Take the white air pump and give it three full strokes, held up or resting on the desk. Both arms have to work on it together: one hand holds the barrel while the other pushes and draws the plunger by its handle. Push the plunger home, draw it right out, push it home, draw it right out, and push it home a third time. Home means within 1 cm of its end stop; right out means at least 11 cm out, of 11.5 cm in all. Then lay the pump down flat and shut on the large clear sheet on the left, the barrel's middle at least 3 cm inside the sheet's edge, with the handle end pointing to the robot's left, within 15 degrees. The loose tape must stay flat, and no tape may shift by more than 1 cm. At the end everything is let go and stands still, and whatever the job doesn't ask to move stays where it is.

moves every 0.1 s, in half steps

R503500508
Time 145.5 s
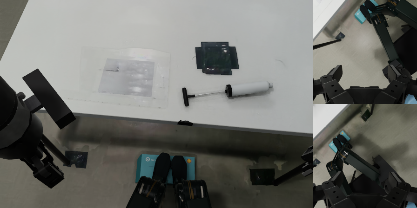C561 R570618271502600500568499427085 L445619286499600501565502424085

R510502533500506500500
R521508570500514500500
R533516609500522502500
R537530640500526502500
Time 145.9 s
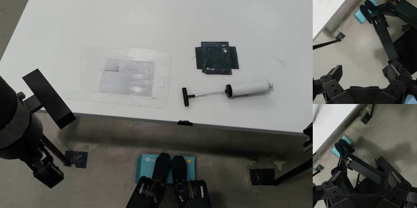C561 R574619285502600500561499421085 L445619286499600501565502424085

R538548666500530502500
R533570687500534500500
R526592698500538502500
R517614702500538502500
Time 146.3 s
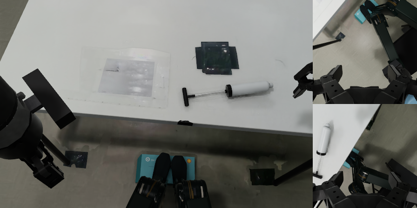C561 R580632319501600500542500409085 L445619286499600501565502424085

R506634697500538502500
R494648684498536502500
R483652664498534502500
R478650640498530502500
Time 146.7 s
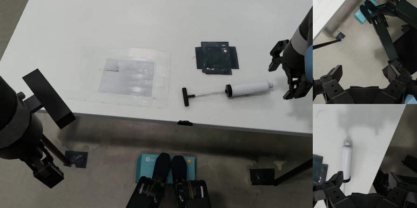C561 R580658351500600500521500402085 L445619286499600501565502424085

R475634612500524500500
R477608582500518500500
R482570547500512500500
R492532519
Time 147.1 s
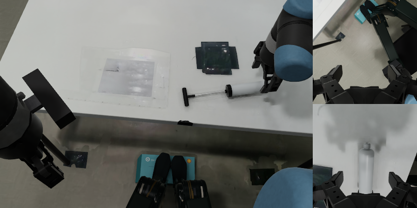C561 R576675365500600501510501400085 L445619286499600501565502424085

R496510503
hold
R498504498
R498504498
R498504498
R498504498
R498504498
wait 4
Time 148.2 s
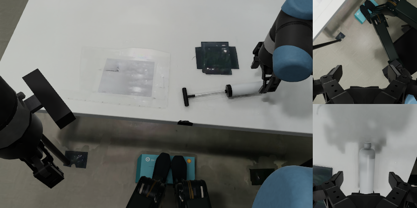C561 R576676366500600500510500400085 L445619286499600501565502424085

R500512498498500500483
R500524498498500500483
R500534498500500500484
R500534500
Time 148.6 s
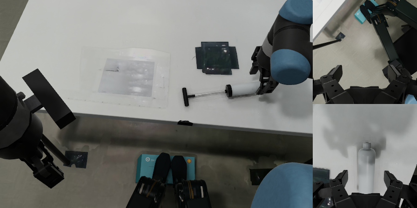C561 R576680365500600500510500400068 L445619286499600501565502424085

R500532500
R500532500
R500532498
R500530498
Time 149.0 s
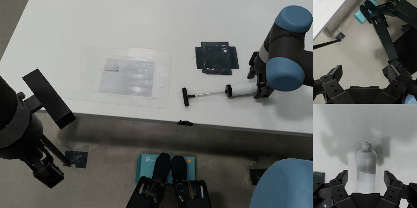C561 R576686365500600500510500400068 L445619286499600501565502424085

R500518500500502500460
R500508502500502500460
R500500502500500500460
R500498502500500500460
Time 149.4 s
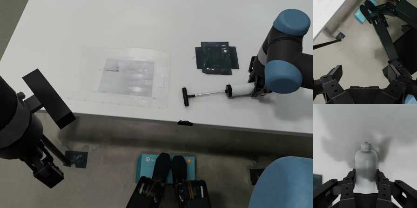C561 R576688365500600500509500400035 L445619286499600501565502424085

R500498502500500500464
R500498502500500500465
R500464500499500508465
R500430500500500516490
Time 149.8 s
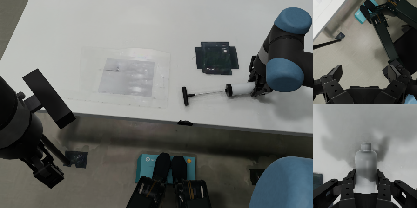C561 R576685365497600499509499400035 L445619286499600501565502424085

R500408502499500520490
R500412502501500520490
R502442502500500512490
R504470499
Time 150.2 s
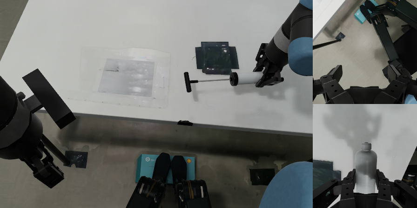C561 R575673365486599498509499400035 L445619286499600501565502424085

R504492499
R502494500
R502494500
R502494500
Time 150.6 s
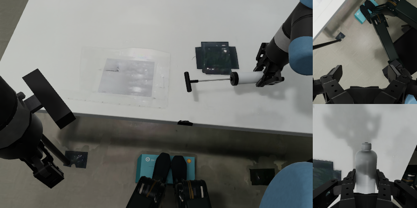C561 R575673365486599498509500400035 L445619286499600501565502424085

R502496500
hold
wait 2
R487498508
R451498525500504500490
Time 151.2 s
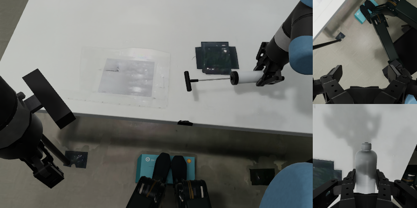C561 R574672366487599499509500400035 L445619286499600501565502424085

R395500546500508498490
R337504562500512498490
R287508569500514498490
R252510561498514500490
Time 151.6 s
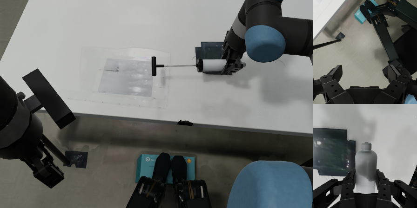C561 R550671375488599500503501400035 L445619286499600501565502424085

R232514546498516500490
R225516526498516502490
R235516507500516502490
R265516491498512502490
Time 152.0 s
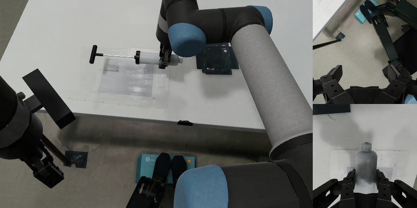C561 R496672381487599502492501400035 L445619286499600501565502424085

R314516482498510500490
R381514486498506500490
R446512491
R485510496
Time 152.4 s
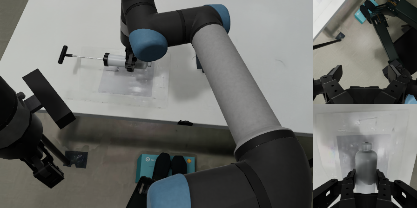C561 R477672379487599502488501401035 L445619286499600501565502424085

R496510499
R496510499
R498508498
R498504498
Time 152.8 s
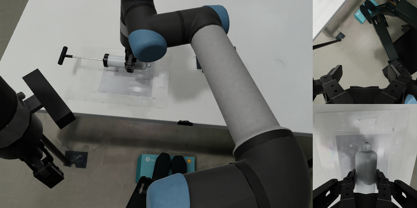C561 R476673379487599502488500401035 L445619286499600501565502424085

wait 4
L501500504
L506498517498504498500
L513496539497510496500
L518492562497516494500
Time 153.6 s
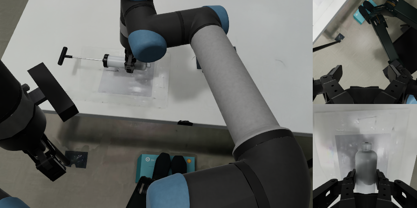C561 R476674379487599502488500401035 L446619290500600500562500421085

L521494584497522492500
L522498604497526490500
L521508624496530488500
L514516639496530488500
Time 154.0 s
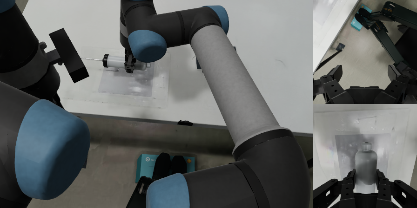C561 R476674379487599502488500401035 L450620309505600497548495412085

L504528655498532486500
L494540664500534486500
L480556670502536484500
L468570670504536483500
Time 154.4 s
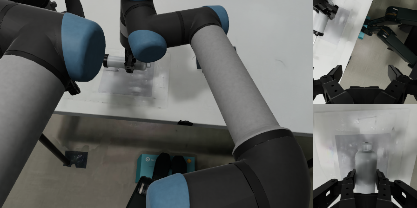C561 R476674379487599502488500401035 L448628338513599494527491404085

L456582667506536483500
L445590661508534483500
L437596648508532485500
L431600632508530485500
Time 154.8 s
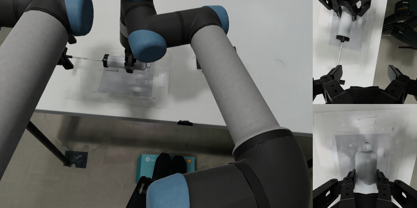C561 R476674379487599502488500401035 L438645366522597494505493400085

L430596614508526487500
L434588596509522489500
L443576574509518491500
L455558554507514493500
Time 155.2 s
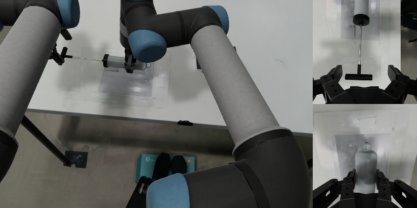C561 R476674379487599502488500401035 L427661382528596495491498400085

L470536534505508495500
L486514518
L497502506
hold
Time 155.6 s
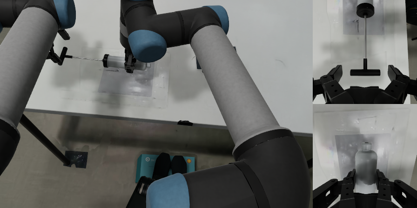C561 R476674379487599502488500401035 L424664385529596496488500401085

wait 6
L496512501
L492524501
L490532499
L490534499
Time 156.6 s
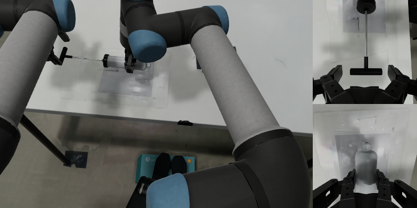C561 R476674379487599502488500401035 L423667386529596497488500401085

L492534497
L492536497
L492528497
L496516499498502500460
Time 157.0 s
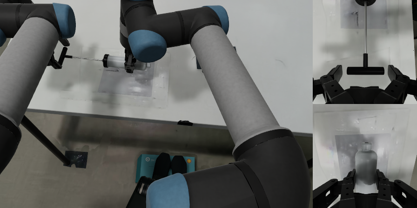C561 R476674379487599502488500401035 L422672385529596497488500401085

L500502498498502500460
L502500498500502500460
L502500498500500500460
L508500497500500500460
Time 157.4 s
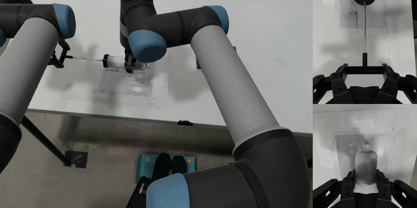C561 R476674379487599502488500401035 L422673385529596496487500401063

L514498496500500500460
L524498497500500500460
L530498496
L536496495
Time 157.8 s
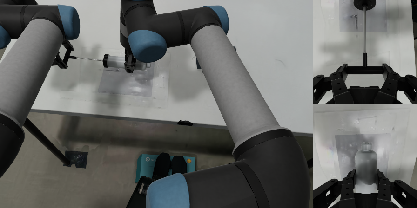C561 R476674379487599502488500401035 L425673385529596496488500401063

L536496495
L538496495
L538496495
L538496495
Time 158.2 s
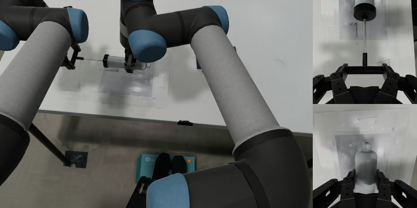C561 R476674379487599502488500401035 L431673384529596496488500401063

L536496495
L536496495
L536496495
L536496495
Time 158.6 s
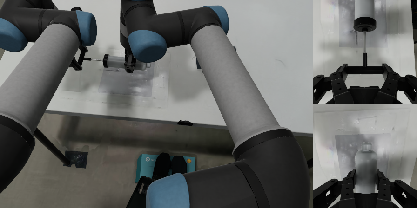C561 R476674379487599502488500401035 L437673383529596496488500401063

L538496495
L538496495
L538496495
L536496495
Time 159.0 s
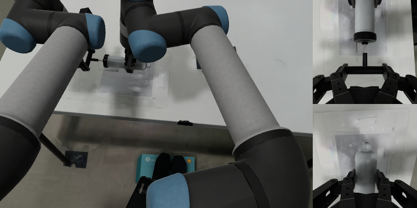C561 R476674379487599502488500401035 L443673383529596496488500401063

L536496495
L512496496
L488496500
L470496502
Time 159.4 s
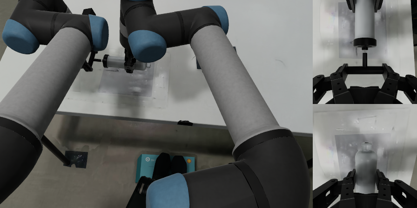C561 R476674379487599502488500401035 L444673382529596496488500401063

L470496504
L468496504
L468496504
L468496504
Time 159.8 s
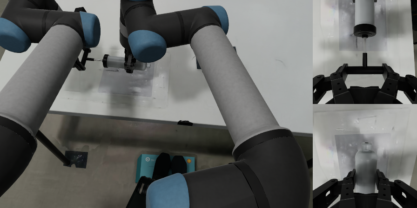C561 R476674379487599502488500401035 L438673383529596496488500401063

L468498504
L466498504
L466498504
L466498504
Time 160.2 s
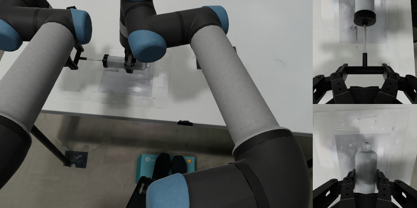C561 R476674379487599502488500401035 L432673384529595496488500401063

L468498504
L466498504
L466498504
L466498504
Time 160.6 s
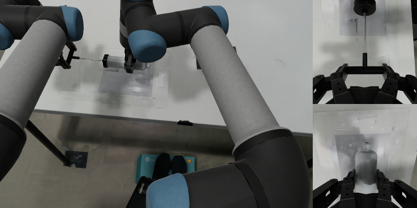C561 R476674379487599502488500401035 L427673385529595496488500401063

L466498504
L466498504
L466498504
L466498504
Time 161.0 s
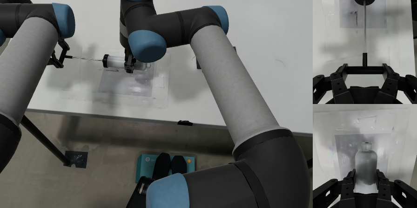C561 R476674379487599502488500401035 L421673385530595496488500401063

L466498504
L478498503
L490498501
L510498499
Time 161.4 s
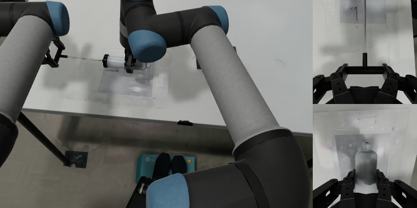C561 R476674379487599502488500401035 L418673386530595496488500401063

L522500497
L532500496
L534498496
L534496496
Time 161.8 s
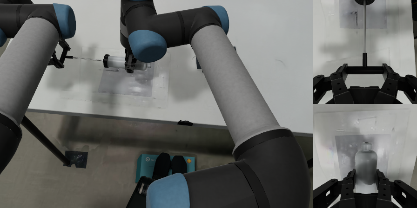C561 R476674379487599501488500401035 L422673385529595496488500401063

L534496496
L536496495
L536496495
L537496493
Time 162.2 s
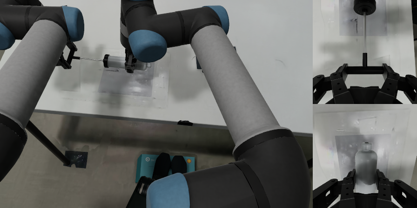C561 R476674379487599501488500401035 L428673385529596496488500401063

L535496493
L538496495
L536496495
L538496495
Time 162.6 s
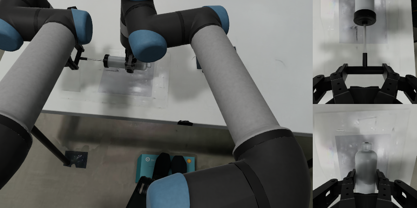C561 R476674379487599501488500401035 L434673384529596496488500401063

L535496493
L538496495
L536496495
L538496495
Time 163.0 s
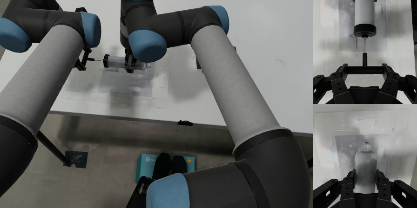C561 R476674379487599502488500401035 L440673383529596496488500401063

L535496493
L537496493
L536496495
L512496498
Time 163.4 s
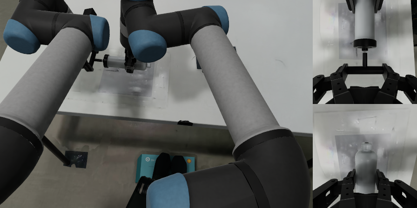C561 R476674379487599502488500401035 L446673382529596496488500401063

L488496502
L470496502
L470496504
L468496504
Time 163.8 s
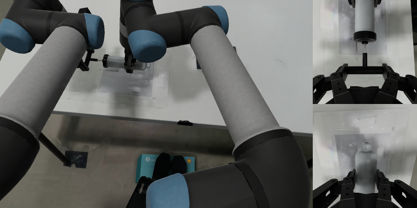C561 R476674379487599502488500401035 L441673383529596496488500401063

L468498504
L468498504
L468498504
L466498504
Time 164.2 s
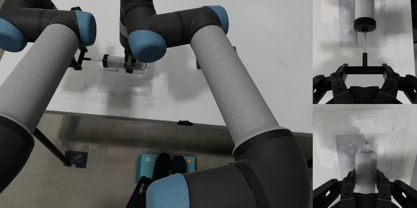C561 R476674379487599502488500401035 L436673383529596496488500401063

L466498504
L466498504
L468498504
L466498504
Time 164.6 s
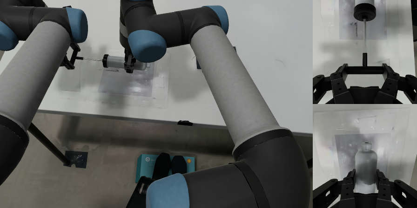C561 R476674379487599502488500401035 L430673384529595496488500401063

L466498504
L466498504
L466498504
L466498504
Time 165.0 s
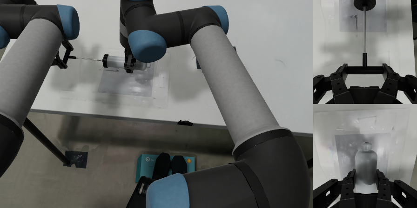C561 R476674379487599502488500401035 L424673385529595496488500401063

L466498504
L466498504
L466498504
L478498503
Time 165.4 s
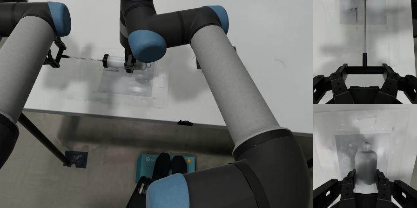C561 R476674379487599502488500401035 L419673386530595496488500401063

L490498501
L510498499
L522498497
L532498496
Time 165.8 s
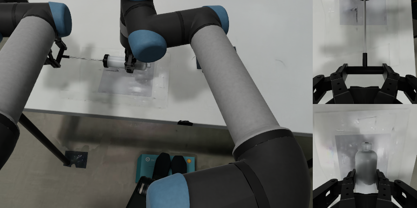C561 R476674379487599502488500401035 L420673386530595496488500401063

L534498496
L534498496
L536496495
L535496493
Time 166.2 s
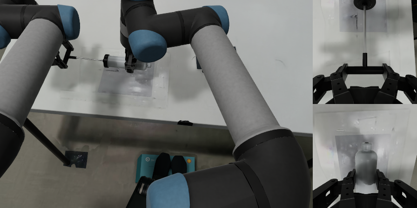C561 R476674379487599502488500401035 L425673385529595496488500401063

L535496493
L536496495
L536496495
L538496495
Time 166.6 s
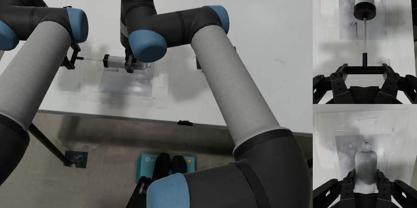C561 R476674379487599502488500401035 L431673384529596496488500401063

L535496493
L538496495
L536496495
L538496495
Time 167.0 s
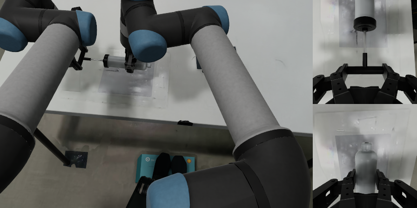C561 R476674379487599502488500401035 L437673383529596496488500401063

L535496493
L537496493
L536496495
L538496495
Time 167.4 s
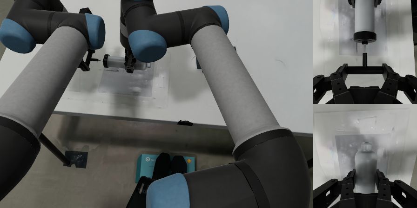C561 R476674379487599502488500401035 L443673383529596496488500401063

L536496495
R500510500 L524504495
R500518500 L512512496
R500528500 L504522499
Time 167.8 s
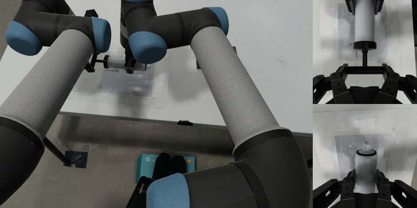C561 R476675379487599502488500401035 L446675382529596496488500401063

R500534500 L504528499
R500538500 L504534499
R500540500 L504534497
R500540500 L504536497
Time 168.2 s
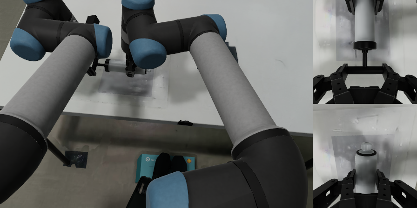C561 R476680379487599502488500401035 L446680382529596496488500401063

R500540500 L504536497
R500542500 L504536497
R500534500 L504528497
R500528500 L504524497
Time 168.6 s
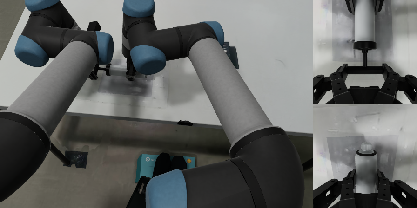C561 R476685379487599502488500401035 L446685382529596497488500401063

R500526500 L504522497
R500526500 L504520497
R500522500 L504516497
R500516500498500500535 L504510497500500500522
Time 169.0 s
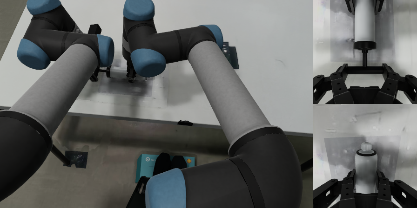C561 R476688379487599502488500401035 L446688382529596497488500401063

R500514498498500500535 L506508497500500500522
R500510498500500500535 L504506497500500500522
R500508500500500500528 L504502497498500500517
R502474502500500500530 L502472498498500500505
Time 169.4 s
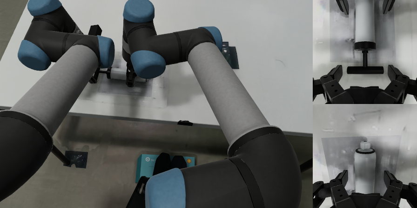C561 R476689379487599501488500401069 L447688382529596496488500401084

R504442501500500500517 L500442498
R510404501500500500514 L488404502
R514386500 L478384503
R518382502 L470380504
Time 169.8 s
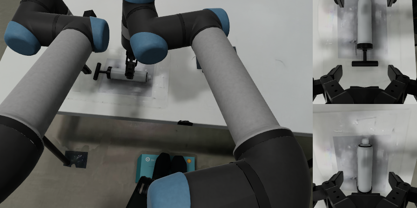C561 R477673379487599501488499401085 L444672382529596496488499401085

R520392501 L466390504
R514434502 L476432503
R508468501 L488468502
R504494501 L500494498
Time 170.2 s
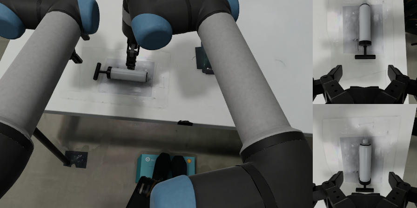C561 R479663379486599501488499401085 L441662383529596496488499401085

R504494501 L500494498
R504496501 L500494498
R504496501 L500494498
R502496502 L500496498
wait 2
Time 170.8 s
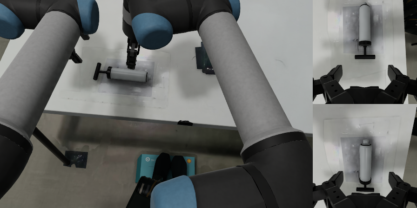C561 R479662379486599501488500401085 L441661383529596496488500401085

hold
hold
hold
hold
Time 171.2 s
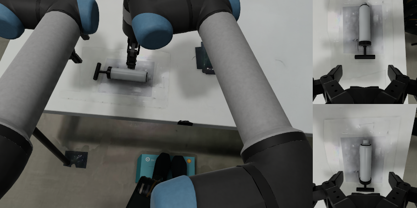C561 R479662379486599501488500401085 L441661383529596496488500401085

hold
hold
hold
hold
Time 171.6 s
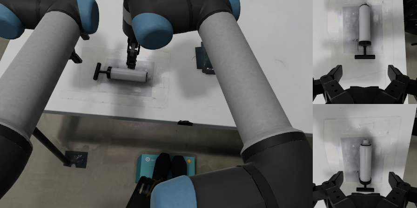C561 R479662379486599501488500401085 L441661383529596496488500401085

hold
hold
hold
hold
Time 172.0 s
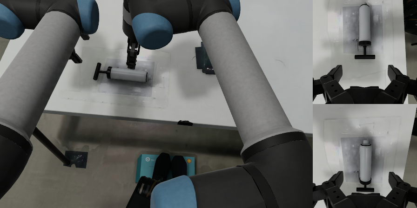C561 R479662379486599501488500401085 L441661383529596496488500401085

done
